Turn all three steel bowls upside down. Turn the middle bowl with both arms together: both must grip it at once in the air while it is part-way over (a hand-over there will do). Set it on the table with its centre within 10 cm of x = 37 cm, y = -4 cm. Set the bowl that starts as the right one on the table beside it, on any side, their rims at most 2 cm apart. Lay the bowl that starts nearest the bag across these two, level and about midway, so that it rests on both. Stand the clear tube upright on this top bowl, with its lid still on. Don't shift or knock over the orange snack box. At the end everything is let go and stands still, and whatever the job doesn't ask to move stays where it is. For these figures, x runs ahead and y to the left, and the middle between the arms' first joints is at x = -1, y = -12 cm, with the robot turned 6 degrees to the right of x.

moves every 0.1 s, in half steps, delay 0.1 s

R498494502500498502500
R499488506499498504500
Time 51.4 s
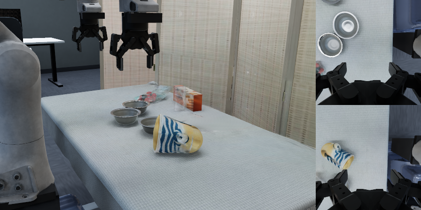C516 R484542483499600501413500451085e380458425 L427542593500600501411500454085e322457538

R491488527504488514491
R484492546509480523491
R472512584525466537476
R468532611536456548484
R466552631552448546469
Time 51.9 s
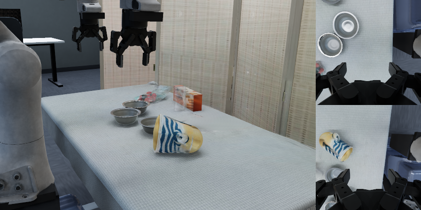C516 R481540490491599508418497442069e385456425 L427542593500600501411500454085e322457538

R467566639564446542483
R472576643576450525473
R473580638582456512487
R472592627584466493485
R466600615585472483500
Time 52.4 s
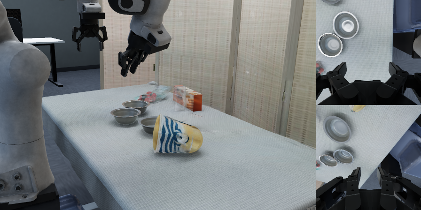C516 R475550517466583544441518421034e404451428 L427542593500600501411500454085e322457538

R463610606581480470500
R464614599580486460500
R468622601576492446500
R473628604576498434500e591504662
R478640610574506420500e590520704
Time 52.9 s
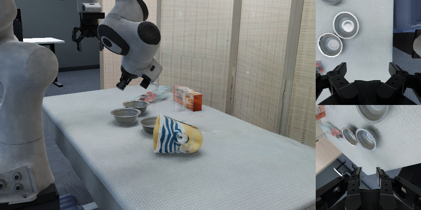C516 R468564536471557577457564436030e417450436 L427542593500600501411500454085e322457538

R478654616573512408500e596542748
R482670613565516409500e598570776
R488688610557520410500e598602798
R497698591539520425500e591620789
R507704570522518439500e580636766
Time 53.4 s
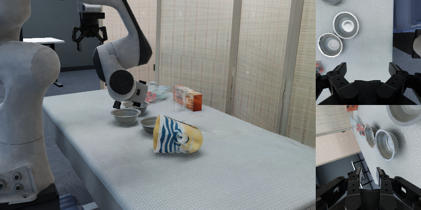C516 R463578552489531594481592467030e428453460 L427542593500600501411500454085e322457538

R512678545507510459500e563626712
R516638530499504480500
R519576524499502490500
R519528520501502494500
R512502515
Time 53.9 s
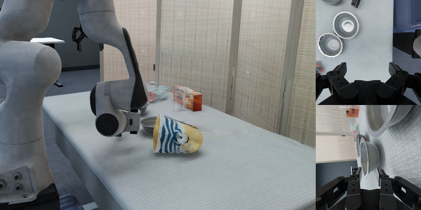C516 R463604558500527596498596473030e437470492 L427542593500600501411500454085e322457538

R507494509
R502496504
hold
hold
hold
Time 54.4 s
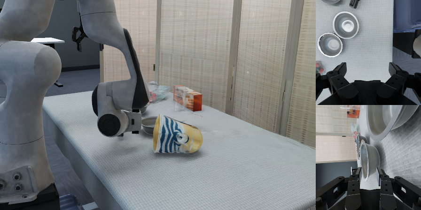C516 R464604559500526597499597474030e438471493 L427542593500600501411500454085e322457538

hold
hold
hold
hold
R501504520
R499510542
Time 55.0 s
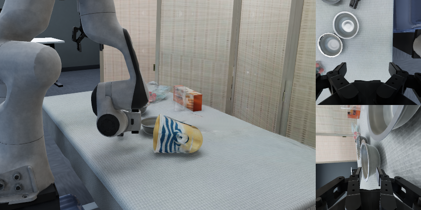C516 R464604560501526597500597474030e437471493 L427542593500600501411500454085e322457538

R499512553
R501518556
R503522542
R503526526
R504528514
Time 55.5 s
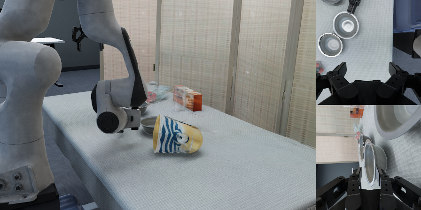C516 R464603567502524597501597476030e436471494 L427542593500600501411500454085e322457538

R505530507494500503500
R505528507494500503500
R503526508
R503522508496498502470
R501516508498498502470
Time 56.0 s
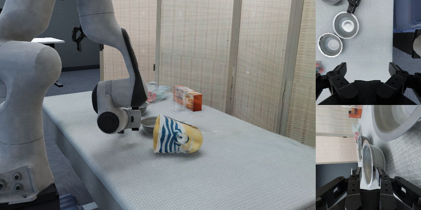C516 R464605567502525597501597475030e436472495 L427542593500600501411500454085e322457538

R502510504498500502470
R502502502498500502485
R502496500
R501496496500500502495
R499486496
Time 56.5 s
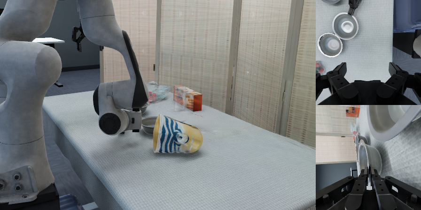C516 R464607569501526597500597474005e437474497 L427542593500600501411500454085e322457538

R499476496
R499454494497498510496e496460454
R499432494494494519496e491442433
R499412492489488540496
R499396490485484556496
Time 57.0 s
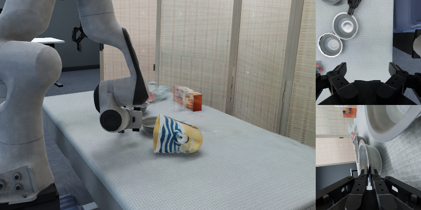C516 R464605569499529596493595471005e436471494 L427542593500600501411500454085e322457538

R506394485479484571496 L506506501492500497495
R508400481472484578496 L513512504483500494495
R505410479462486579496 L530530510460500487483
R501420478456488578496 L548546514439500480487
R499424478447490575496 L567566522416500474471
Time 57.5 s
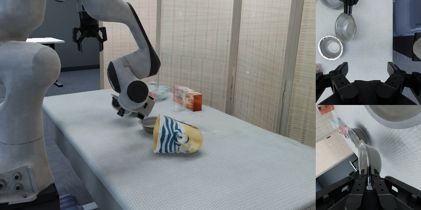C516 R465591568474540588453574452005e435462481 L428543593504600491411500454073e324456541

R497426478441492574496 L583580532404500472483
R499428478434496569496 L589586537404500474469
R501428476428498566496 L587590537406502478479
R503432473430500555496 L581586520426502485479
R501436474435500547496 L575580505444504489492
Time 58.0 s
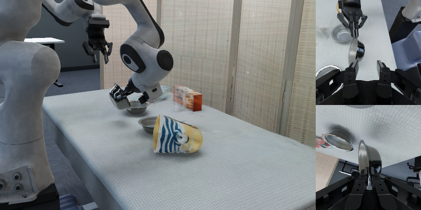C516 R465580566450554568430520432004e433458475 L438554595525575438411493455037e345450560

R499448474452500532496 L560568484467504494494
R495462474467498522496 L548552466481504496500
R491476475481496512496 L532530466490502497500
R489486473489494507496 L522514469494500497500
R491488473494492503496 L514504482496500497500
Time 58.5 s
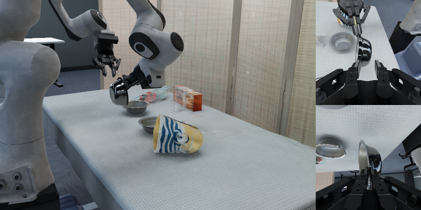C516 R467574566442560555426489433004e433458474 L447566593525562426410486459030e369452569

R491490475496492502496 L509504491
R491488475496492501496 L507504493
R491488475498492500496 L507504493
R494488481498494500496 L507504493
R496486486 L507504493
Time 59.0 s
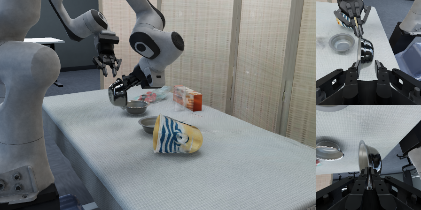C516 R466574564440561552428487432004e433458473 L447566592525562425410487459030e369452569

R497488490 L505504493
R497492494 L503506496
R495498495 L501506496
R495502495 L500506498
R495506495 L500504500
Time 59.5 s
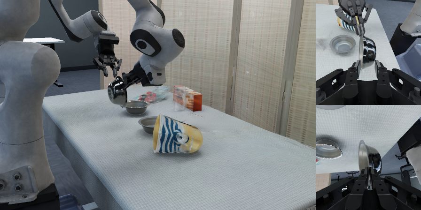C516 R466572563439561552429487431004e433457472 L448566591526560425410487459030e369452569

R498504496
hold
hold
hold
hold
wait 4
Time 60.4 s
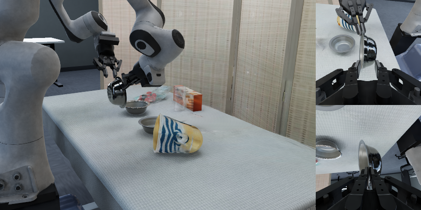C516 R465572563439560551429487431004e433457472 L448567591526560424410487459030e370452569

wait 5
L505502495502502498500
L513504490503506494500
L519508488507510491500
L523512487509512489500
L520518485507508493500
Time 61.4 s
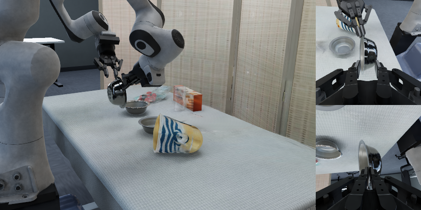C516 R465572563439561551428487431004e433457472 L449566589525560424408490462030e370452569

L519522488505504495500
L513524490
L509524491
L505524491
L505524489
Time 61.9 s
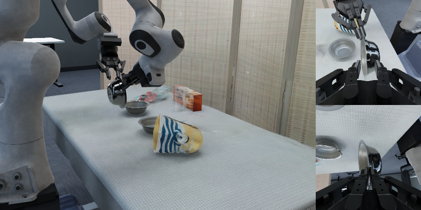C516 R465572563439561551428487431004e433457472 L452568586524560424407493465030e372453569

L504524487
L503520490
L499518494
L498514498
L498512500
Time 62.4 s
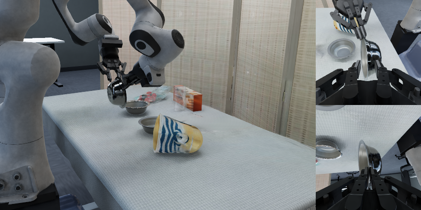C516 R465572563439561551429487431004e433457472 L453570585524561424407493465030e373453569

L498512500
L498512500
L498510498
L498506498502498500470
L498502498500498500470
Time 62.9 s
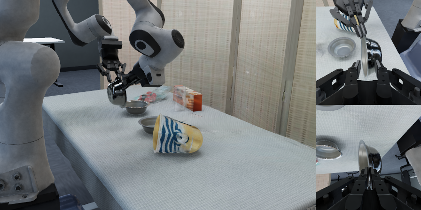C516 R465572563439561551429487431004e433457472 L453571585525561425407494464029e374453569

L500498498500500500471
L500496500500500500485
L500496500
L500496500
L500496500
L500496500
L500496500
L500496500
L500496500
L500496500
L500496500
L500496500
L500496500
L500496500
L500496500
L500496500
L500496500
L500496500
R502500500500500500526 L500496500
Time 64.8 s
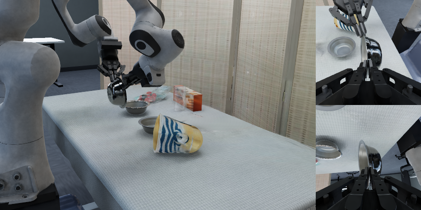C516 R465572563439561552429487431004e433457472 L453572585525562425407494464004e373453569

R502498500500500500526 L500496500
R509492493500500500526
R517484488500500500515
R535470473504496499500
R551456459506492497500 L496504501
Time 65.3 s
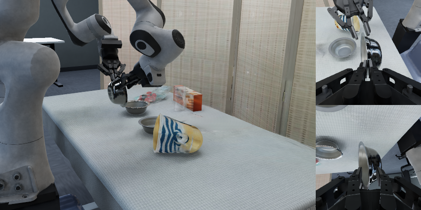C516 R466572562440560552428487432030e433457471 L453571585525562425407495464004e373453569

R572458450519478492500 L493506507
R586468445530464484500 L490506515499498504496
R594496450545448476500 L481512527491488511496
R597526457555438471500 L472518536486480518496
R601556467560432468500 L464530533474464532496
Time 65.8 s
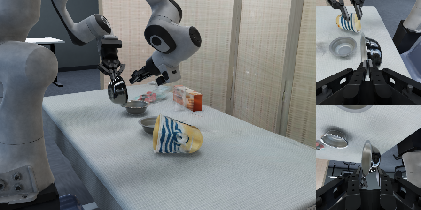C516 R478564555437554556438509422030e438458470 L453571586527561426408492461004e373453569

R601574473562428468500 L459542523463452541496
R602586475566428467500 L461554509452442550496
R602590477568428467500 L466560498446436553496
R602596477571430469500 L467562494443436556496
R602598475573430471500 L467560494439436556496
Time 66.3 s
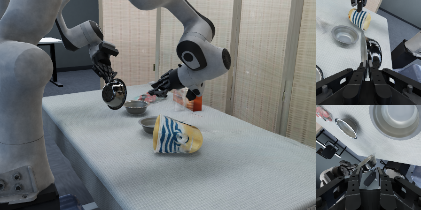C516 R496573550427543554476558422030e456472479 L446576589535552423433457440004e375454572

R601604473577432470500e638676511 L467558496437438556496
R601608471579434472500e636696493 L467558498435438557496
R595610472578440476500 L466558500431440557496
R591610472574444479500 L466558500429442557496
R568602477558452483500 L468556502432448551496
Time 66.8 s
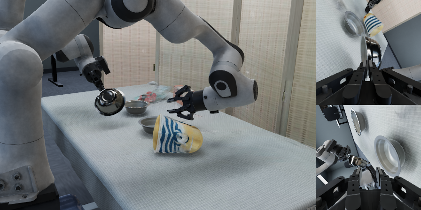C516 R512589546418530548512592462030e477499480 L439584586549537421481417448004e382459579

R544596484544460484500 L472554504437454546496
R519576492525468489500 L480544505452466532496
R501556496511476491500 L487534506465476523496
R495532495501480492500 L495524507479484513496
R495518489497484492500 L501516508489490505496
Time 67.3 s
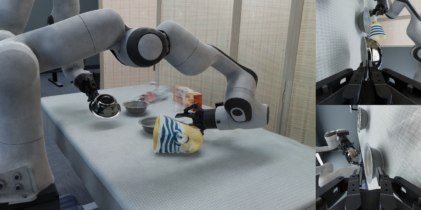C516 R519602546413523544521597490030e486524477 L434591585559526423513404477004e389465586

R496510484493486495500 L503510510494492501496
R496510482493486495500 L503508510496494499496
R494512481491486495500 L503508510496494499496
R494514481492486497500 L503508510496494499496
R494514487494490497500 L501510508
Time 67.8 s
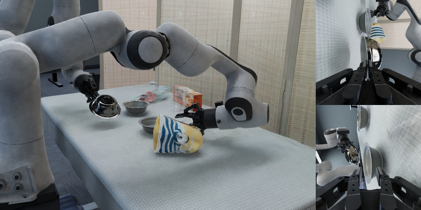C516 R519602546412524541523597491030e486526477 L435591585560525424515403480003e390466586

R495514495496494499500 L499510506
R498512498 L499508506
R498506500 L501504506
L501502504
hold
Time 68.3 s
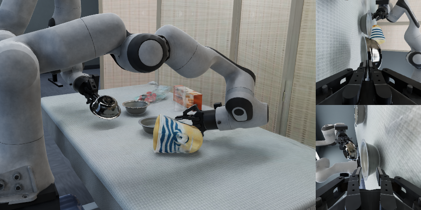C516 R519605544411526537524597491030e486528477 L435592586562524425516403483003e392467588

R502496500
R502496498
hold
hold
hold
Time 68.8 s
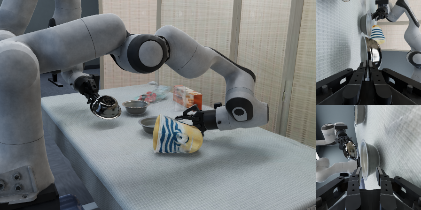C516 R519605544411526537524597491030e486528478 L435592587562524425515403482003e392467588

hold
hold
hold
hold
hold
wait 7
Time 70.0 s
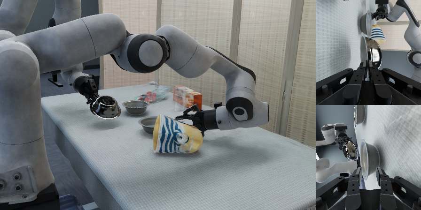C516 R519604544411526537524597490030e486528477 L435592586562524425515403482003e392467588

hold
hold
hold
hold
hold
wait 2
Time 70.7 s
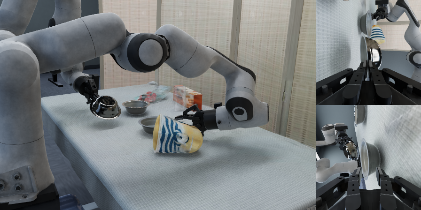C516 R519604544411526537524597490030e486527478 L435592586562524425515403482003e392468588

R484504514 L505510495
R467510524 L511520489
R459512529 L516540484
R455514530 L521560477
R467508524 L520566481
R482504514 L514570486
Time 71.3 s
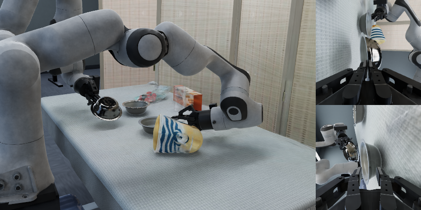C516 R514605547410526536523597488030e485524480 L436594584562523425514403482003e394469588

R493502507506502497500 L510560497
R501502504506502497500 L509548505
R502504504506502497500 L511536509
R502504504506502497500 L511526509
R502502504504502498470 L511522509507500505497
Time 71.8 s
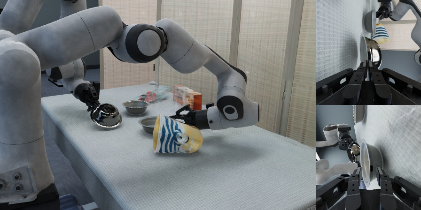C516 R512606548411526536523597489030e484522481 L436600583562523425515403482003e398473590

R502500504502502500470 L509520509511500511497
R503498506502502500470 L511520507516500514514
R503496506502500500485 L513516504518500516513
R501498504 L516514500520498518530
L516510496519496520519
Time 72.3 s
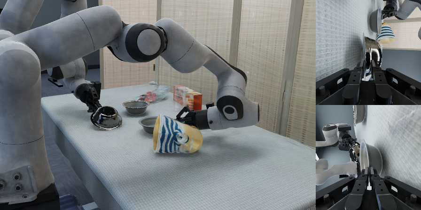C516 R512606548411526537524596490003e484521481 L436603583559531425518405475015e398472588

R500490502 L517508488519496520532
R500478502 L518508486518494518521
R500446502 L513504492512494515533
R498416500 L508498497507494509521
R496380499 L496492513503494508517
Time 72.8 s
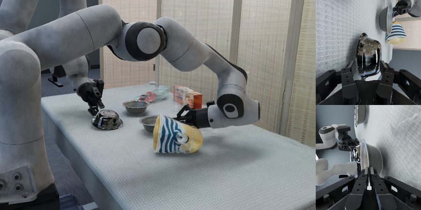C516 R513603548411527538525596491003e484519481 L438606581556543429525410465055e396468582

R494356497 L487490528503492506506
R487354494487506508497 L484486532501494506500
R483364492477512511497 L484480532501496506500
R470394486458524521497 L488472550497494504491
R459420481445534529497e455386478 L493464571494492501491
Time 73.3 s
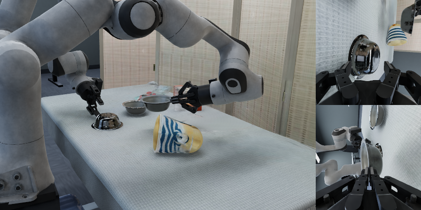C516 R513580549412527539524596487003e480503479 L437605585558544431527410464066e395467583

R451448476432544539497e448388474 L512466609490486497475
R446464475425550544497 L528472638485482494483
R442468473422554550497 L543484660483480492475
R442466473422556552497 L549504667481480492489
R444464475422556554497 L555526660481482492490
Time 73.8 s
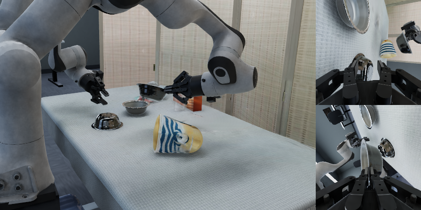C516 R507571545418525552492584446003e472485475 L440596606569537438524407472036e392468589

R445462477424556556497 L565542649481480490500
R445460479427554560497 L567552614483484492500
R445460479429554561497 L565558582483488494500
R447462479432554565497 L552552546488494498500
R449464478434554567497 L541544523490496499500
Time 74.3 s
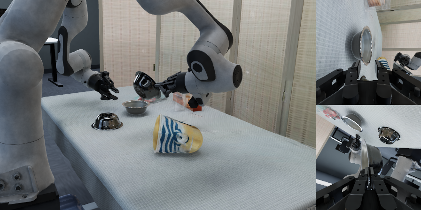C516 R499566540430525566446541427003e460470470 L449599629577528444521404480030e396479601

R451472478438554570497 L528530513492498501500
R451478480441556572497 L519518510492496501500
R453490480445556574497 L514510512492496501500
R453498480447554575497 L514508512492496501500
R455504480452554579497 L512510513492496501500
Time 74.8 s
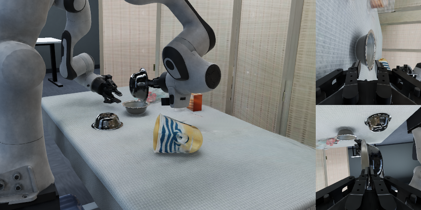C516 R490564536444525579417484447003e448460463 L452603630577527443520404482030e398484603

R457506481454554580497 L511510511492496501500
R459506481458552582497 L511510509494498501500
R459504481460552584497 L507510505
R462502483464552585497 L504508503
R463502482466552585497 L502504502
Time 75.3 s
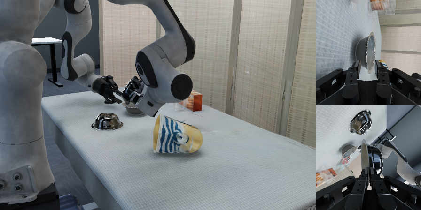C516 R482569531461525589428432487003e440455457 L453603631578526443521403485030e398485604

R463500482473552586497
R463500482475552586497
R470510486482548579497 L500496500
R474522489485542570497 L500496498
R485540496490530552497 L500496498
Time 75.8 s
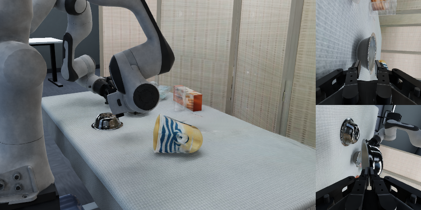C516 R473574527478525594474405519003e433452452 L453604631578526443521403485030e399486605

R496556501495520537497 L500496498
R509554507497510521497 L500496498
R516554512500504514497
R520536518501500508497 L500496498
R523522521
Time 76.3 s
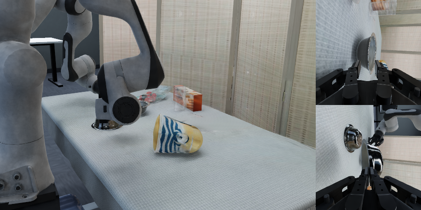C516 R469582524486526596496403525003e436453454 L453604631578526443521403485030e399486605

R527510523
R527502523
R525498523506496497497
R525498523506496497497
R521502520
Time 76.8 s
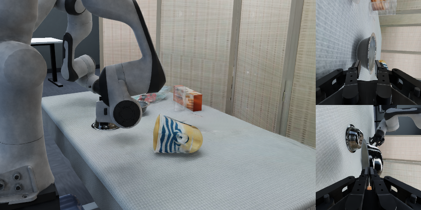C516 R470583524485525596497403525003e439455456 L453604631578526443521403485030e399486605

R514508512
R507508507
R500506502
hold
R498496498
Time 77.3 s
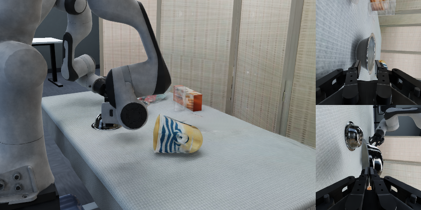C516 R472585526484524596496403524003e442456459 L454604631578526443521403485030e398486605

R500492498
R500492498
R500492498
R500492498
R496512502 L517510490
R495532509 L535518477
R488572516 L543522472
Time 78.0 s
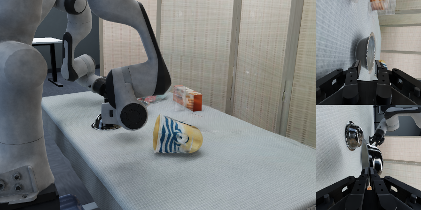C516 R472585527484524596495403523003e443457461 L454604630578525443521403485030e399486604

R483612522 L545524472
R484618518 L530520482
R492612513497496504497 L515516494
R499586508 L504514503
R507558505 L499512508
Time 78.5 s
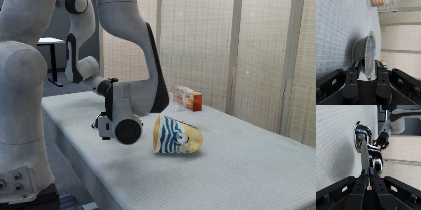C516 R469598530485524596495403523003e452465470 L460605625578525442521403485030e401486602

R506530503 L499512508
R506514503 L499508506
R504508499494500499497 L499508504500498498470
R504506498488500498497 L500506502500500498470
R502510498482500498514 L500506500500500498471
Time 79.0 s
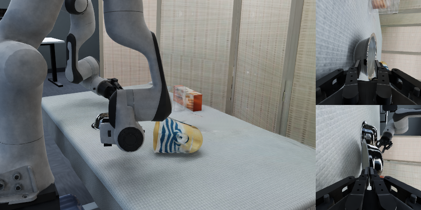C516 R470603530485524596496403524003e456469474 L460606626578526444521404485022e401486603

R500510500475500497514 L502504500500500498485
R496512502471500498530
R493508507472500500520
R490504513474500501533 L502490500
R488504514474502501521 L500480500
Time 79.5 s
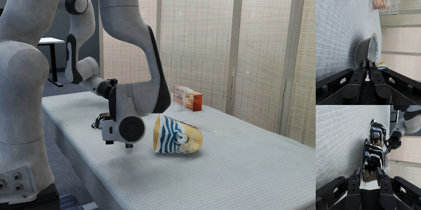C516 R471606531485537592492407536031e452467474 L460606627579526444522403485004e401486603

R489500505480502503533 L497458492491500505496
R489496495486502504520 L494438485483498512496
R495490478493502505516 L488424469463494527496
R499486462495504505500 L480412452446492539496
R500482456495504505500 L469416431432490551496
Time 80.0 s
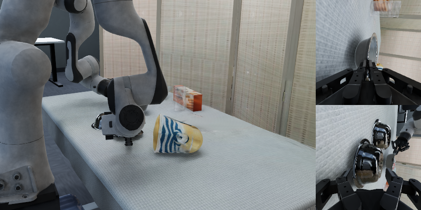C516 R470607533485544589490410543066e448464474 L461603626579525444528404497004e400484602

R500476454497502504500 L461422418425490558496
R501458441497500504507 L457432413421490562496
R501444429497498504507 L454438411422490566496
R504422407497498504515 L455440413422490568496
R506406390497500504509 L455440415422490570496
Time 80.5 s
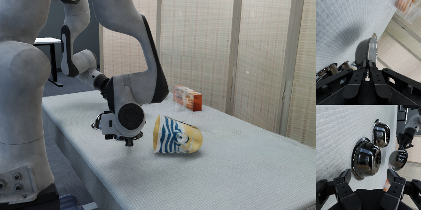C516 R472603526486544589491410543072e446461468 L457594616576523440556430544003e395475596

R504402391497500504512 L455442415424490572496
R501404399498502502505 L455442415424488572496
R494424424 L453444415427488574496
R489446445 L453444415427490574496
R484470466497498504500 L453444415429490576496
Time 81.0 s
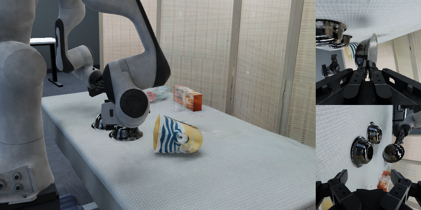C516 R476589510488544589491410543085e436453451 L453588603572523435568490572003e391468590

R481488476495498507500 L453444417429490576496
R482498482493496507500 L453444417429490578496
R484502482493496507500 L453444415431490577496
R486500482493496505500 L453444415431490579496
R488500483495498505500 L453444415433490579496
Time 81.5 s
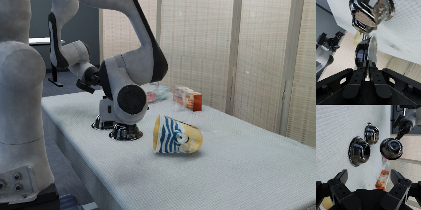C516 R475586508487543589491410543085e432451447 L448581591568523430551555567003e384461583

R490498485 L455448419441490572496
R493494489 L456452425446492567496
R495494493 L460460439460496551496
R498494496 L466466452473498538497
R500498500 L472474467487502522497
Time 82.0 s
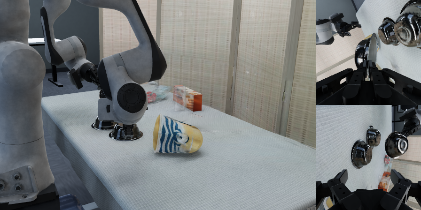C516 R474587506486545588493411545085e430451446 L444575581564523427516589542003e376456577

L475482475494504513497
L477484479499506508497
L477486481499506506497
L480486482501506506497
L480486482501506506497
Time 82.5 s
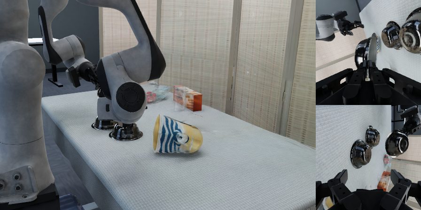C516 R474586506486545588493411544085e429451445 L443575579564523426510592537003e374455575

L484484486501504504497
L491484489
L495488493
L498494498
hold
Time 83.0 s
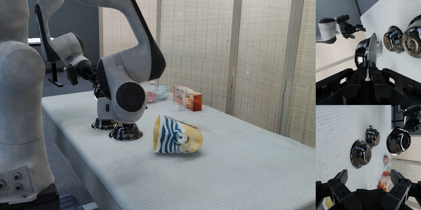C516 R474586506486545588493411544085e429451445 L441572577562524425509592537003e370453573

L500506502
L500506502
L500506502
L500506502
L500506502
L500506502
L500506502
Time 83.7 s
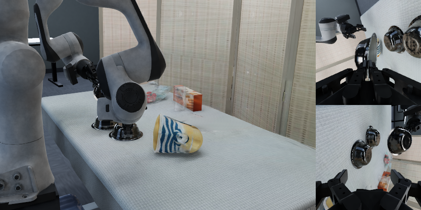C516 R474586506486545588493411545085e430451445 L440572577562524425509592537003e369453573

R504500501 L500506502
R504498503 L500506502
R504498503 L502506502
R502498504 L502506502
L502504504
L502502504
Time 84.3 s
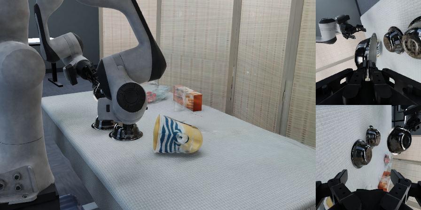C516 R474586506486545588493411545085e430451445 L440573577562524425509592537003e369453573

L504500503
L504498501
hold
hold
hold
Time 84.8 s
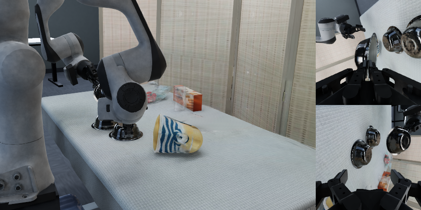C516 R474586506486545588493411544085e430451445 L440573577562525425509592538003e371453574

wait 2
L507508491497498504497
L514520484491496509497
L528548468479488523497
L545572456468482536497
L546584452467480539497
L543588456471482538497
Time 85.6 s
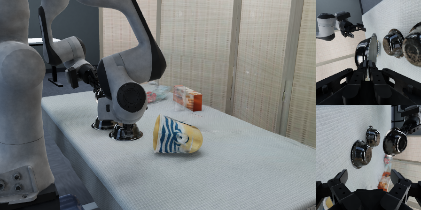C516 R474586506486545588493411544085e430451446 L444578573562523425499596529003e376455575

L529574476481486527497
L520556497490490517497
L515536510497492510497
L514520516499492506497
L514506514499492504497
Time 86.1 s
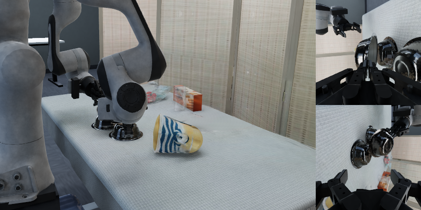C516 R474586507486545588493411544085e430451446 L446590567561524425486597519003e389461578

L513502510499492504497
L509502511503492508497
L508502513509492511497
L508506513514492516514
L507508511519492520513
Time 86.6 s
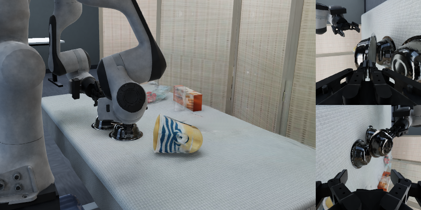C516 R474586507486545588493411544085e430451446 L447591568561525425485597521003e389462578

L511504507519492520530
L512500498519492520519
L515498492518490518532
L515500488518488518521
L509492491512488513533
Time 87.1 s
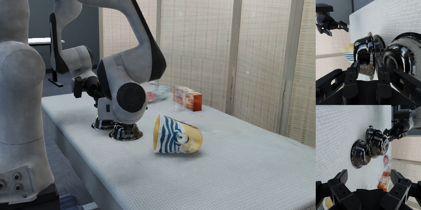C516 R474586507486545588493411544085e430451446 L448595569557540428476592532039e387460575

L499486496507488509522
L489478511503488506516
L481476525502488504506
L478470531502488504500
L476464533502490504500
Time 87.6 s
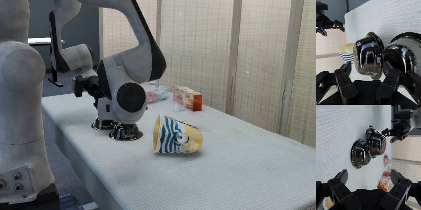C516 R474586507486545588493411544085e430451446 L449596568556544430473590535066e385458572

L488456548512488497500
L502448560519488492500
L537448582538484481508
L567450596551482473508
L601458610565480470513
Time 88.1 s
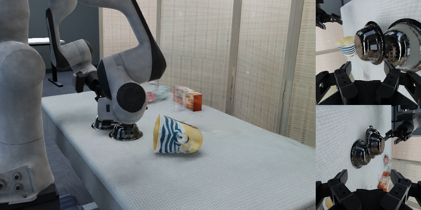C516 R474586507486545588493411544085e430451446 L451592578562548438477587543070e381456572

L623466611571480471506
L633474608576484478509
L637480608577484484505
L637486612578486492506
L636494618577486500500
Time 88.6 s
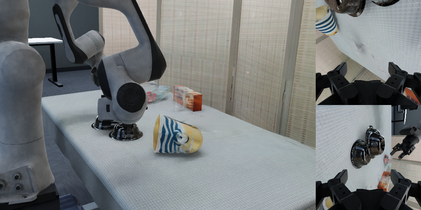C516 R474586507486545588493411544085e430451446 L474585598576557469486562577083e381455568

L636502622574488509500
L637506626572490513500
L632514622567490518500
L628520619561490520500
L605530600547490518500
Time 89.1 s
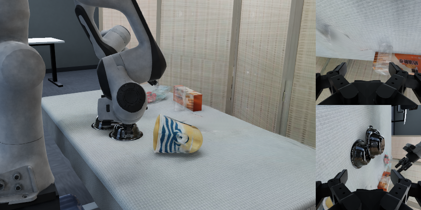C516 R474586507486545588493411544085e430451446 L499583617575566499484520597085e395462567

L587536584534490516500
L554536560521490509500
L528528547513490506500
L508512533508490503500
L498494529506490501500
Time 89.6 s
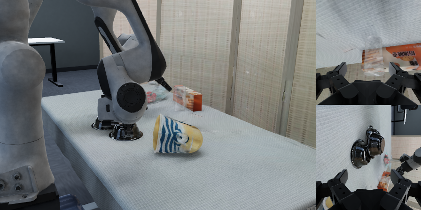C516 R474586507486545588493411544085e430451446 L514591626570571510483502599085e410473567

L493484525504490499500
L491478523504488499500
L491480523504488499500
L489480524504488499500
L492482517502492500500
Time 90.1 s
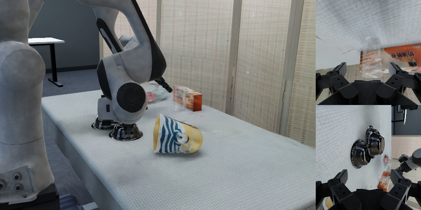C516 R474586507486545588493411544085e430451446 L514591628569571513482500598085e411475567

L493486511
L495488505
L496490499
L496492497
L497496494
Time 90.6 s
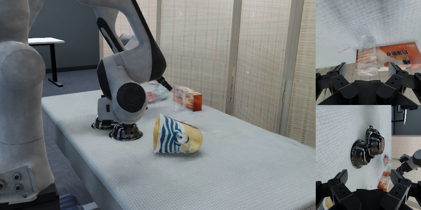C516 R474586507486545588493411544085e430451446 L514590630569571516479499598085e411474567

L495498495
L495502495
L495502495
L495502495
L498502496
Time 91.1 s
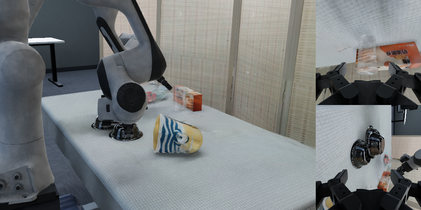C516 R474586507486545588493411544085e430451446 L513589630569571516479499598085e410474567

hold
hold
hold
hold
hold
hold
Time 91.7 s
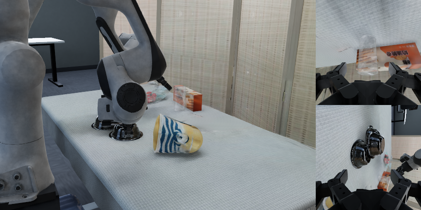C516 R474586507486545588493411544085e430451446 L513589629569571515479500598085e411474567

hold
L519520504
L537540505
L556560511
L571576519
L574582525
L570582527
L558568527
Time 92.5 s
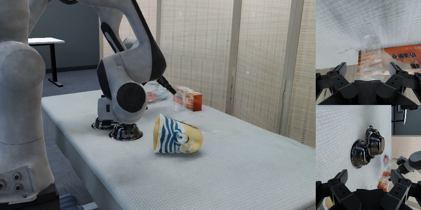C516 R474586507486545588493411544085e430451446 L519596629569571514480501598085e415480568

L547552524
L535534522
L527522519
L520516516
L516516512
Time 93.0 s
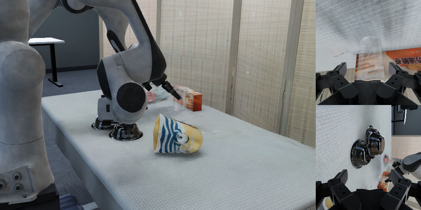C516 R474586507486545588493411544085e430451446 L524601631569571514479501598085e420487569

L516518512
L513518510
L511518511502500500460
L509516509502500502460
L507510505502500500460
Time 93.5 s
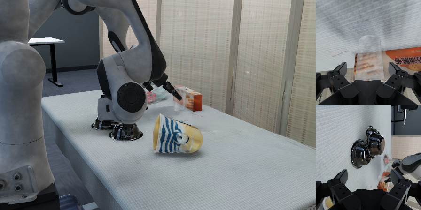C516 R474586507486545588493411544085e430451446 L526603632569571515479500598076e421488570

L502502504502500500460
L500496500500500500460
L496496499500500500460
L496484499500500500460
L496472499500500500460
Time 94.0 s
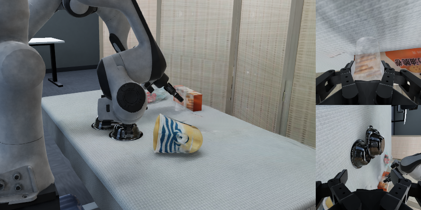C516 R474586507486545588493411544085e430451446 L527604632569571515479500598051e422490570

L494438497
L491406493
L472386471500510500490
L447378446498520500490
L406400407496536501490
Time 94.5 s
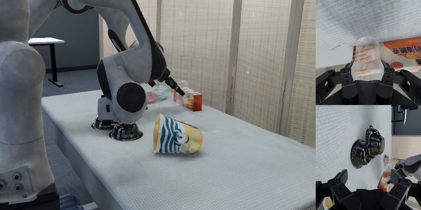C516 R474586507486545588493411544085e430451446 L528594633569570515480498598051e418485570

L373422377494550503490
L348442350494562503490
L334452340496568501490
L328456334496570501490
L327454332496570499490
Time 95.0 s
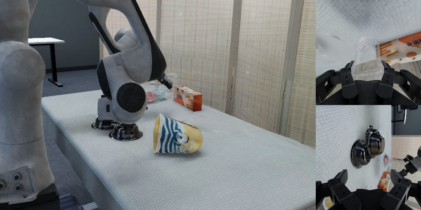C516 R474586507486545588493411544085e430451446 L512584615570571495509498600051e402467567

L329452332496570499490
L332452334496568497490
L332452336498568496490
L332454338498568496490
L332454340498568496490
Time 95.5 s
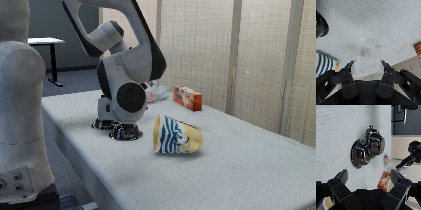C516 R474586507486545588493411544085e430451446 L487578589561572467548500588051e380455563

L332454340498568496490
L346464354498562496490
L358476369498554496490
L389496401498540496490
L412514428498530496490
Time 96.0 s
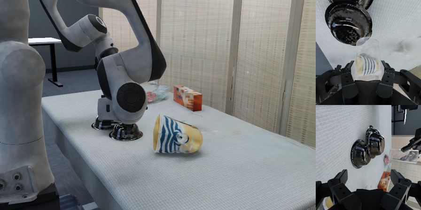C516 R474586507486545588493411544085e430451446 L465573565545572447576500565051e361449558

L438520453496520497490
L456522467496514499490
L469512476496510499490
L475508479496508499490
L477506479496508499490
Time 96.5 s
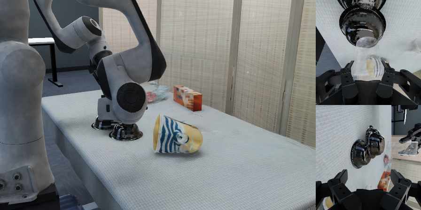C516 R474586507486545588493411544085e430451446 L459576560541572444581499559051e358449557

L477506479496508499490
L477506479496506499490
L477506479496506499490
L480504482496506499490
L484502488
L493496493
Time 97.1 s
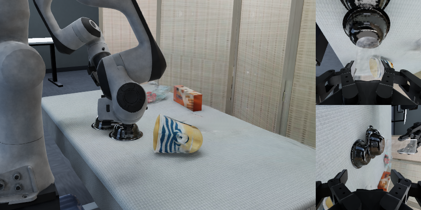C516 R474586507486545588493411544085e430451446 L457577558539572442583500556051e358449557

L498494498
L500492500
L502492502
L502492500
L502492498
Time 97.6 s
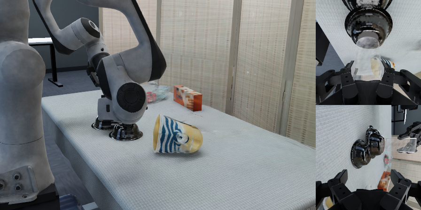C516 R474586507486545588493411544085e430451446 L456577558539571442583500556051e357449557

L502494498
L500496498
hold
hold
hold
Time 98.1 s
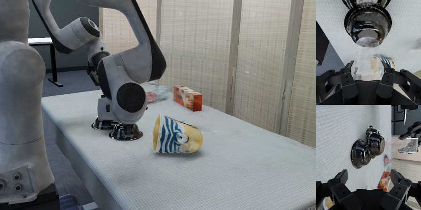C516 R474586507486545588493411544085e430451446 L456576558540571442583499556051e357449557

hold
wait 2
L504506498
L507514493
L505518495
L504524498
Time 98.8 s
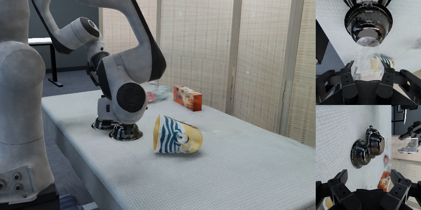C516 R474586507486545588493411544085e430451446 L456576557540570441583500556051e356449557

L502528502
L503532506
L505532505
L505530507
L507530507
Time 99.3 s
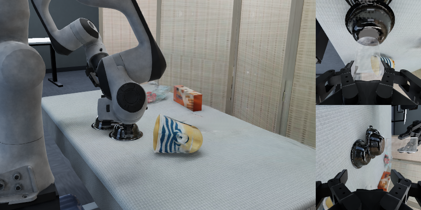C516 R474586507486545588493411544085e430451446 L456577556541569441582499557051e357449557

L507528509
L507526509504502503534
L507526509504502503534
L509524509504500503534
L511518507502500502527
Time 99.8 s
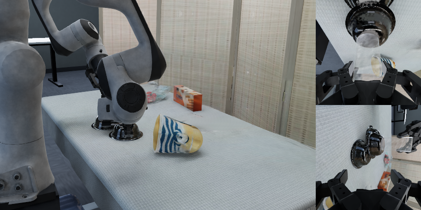C516 R474586507486545588493411544085e430451446 L456579556541570441583500556064e358449557

L511510505502500502515
L506504501
L501492506
L493482509
L479462525
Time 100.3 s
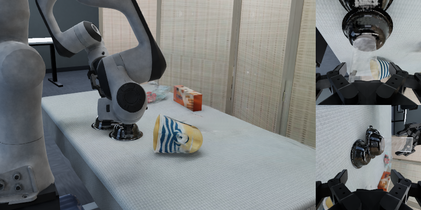C516 R474586507486545588493411544085e430451446 L457581557540571442583500556085e362450558

L467446539
L453434560
L445422572
L442422568
L444432564
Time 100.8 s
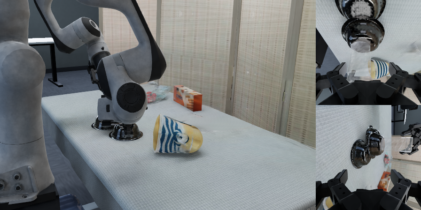C516 R474586507486545588493411544085e430451446 L455576567540572443583498556085e357449558

L448446551
L455458542
L458466532495502505500
L463470525495502505500
L464472519495502505500
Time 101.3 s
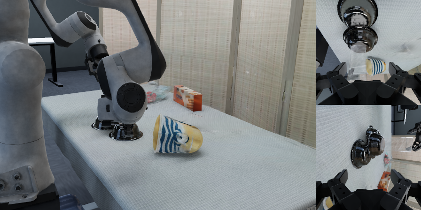C516 R474586507486545588493411544085e430451446 L451570577542571443582497557085e351449558

L466476514497502504500
L465478512497502504500
L465478512497502506500
L465478512497502506500
L467478512497502504500
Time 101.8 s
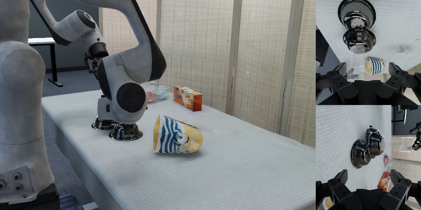C516 R474586507486545588493411544085e430451446 L449569581542571443582497557085e351449558

L469480508497502504500
L470482502497502506500
L469484498497504506500
L471484494497504506500
L471484494495502507500
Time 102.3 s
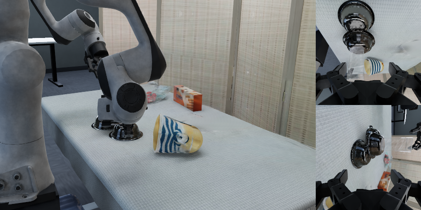C516 R474586507486545588493411544085e430451446 L449568583542571443582497557085e351449559

L471484496495502507500
L475484497
L482486498
L489488495
L493494495
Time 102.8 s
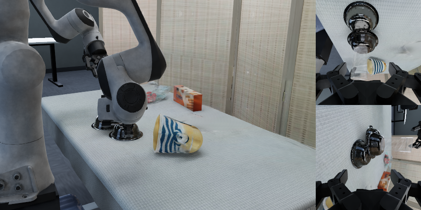C516 R474586507486545588493411544085e430451446 L446567583540571441583500556085e349449558

L495500493
L495504495
L498506496
L500506498
hold
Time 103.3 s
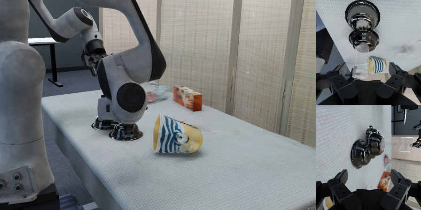C516 R474586507486545588493411544085e430451446 L445566582540570441583501556085e348449557

hold
L502502502
L502502502
L502502502
L502502502
L502502502
L502502502
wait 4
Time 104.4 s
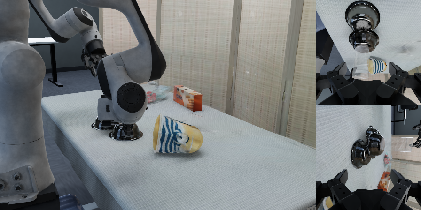C516 R474586507486545588493411544085e430451446 L445566583540571441582501557085e348449557

hold
hold
hold
hold
hold
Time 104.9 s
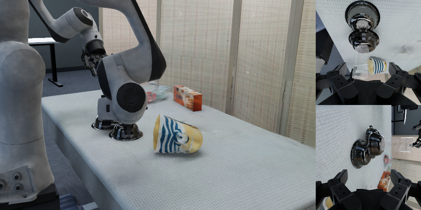C516 R474586507486545588493411544085e430451446 L445566583540571442583500556085e348449557

hold
hold
hold
hold
hold
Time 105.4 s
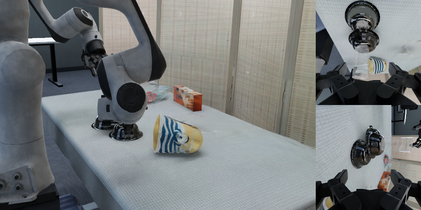C516 R474586507486545588493411544085e430451446 L445566583540571442583500556085e348449557

done
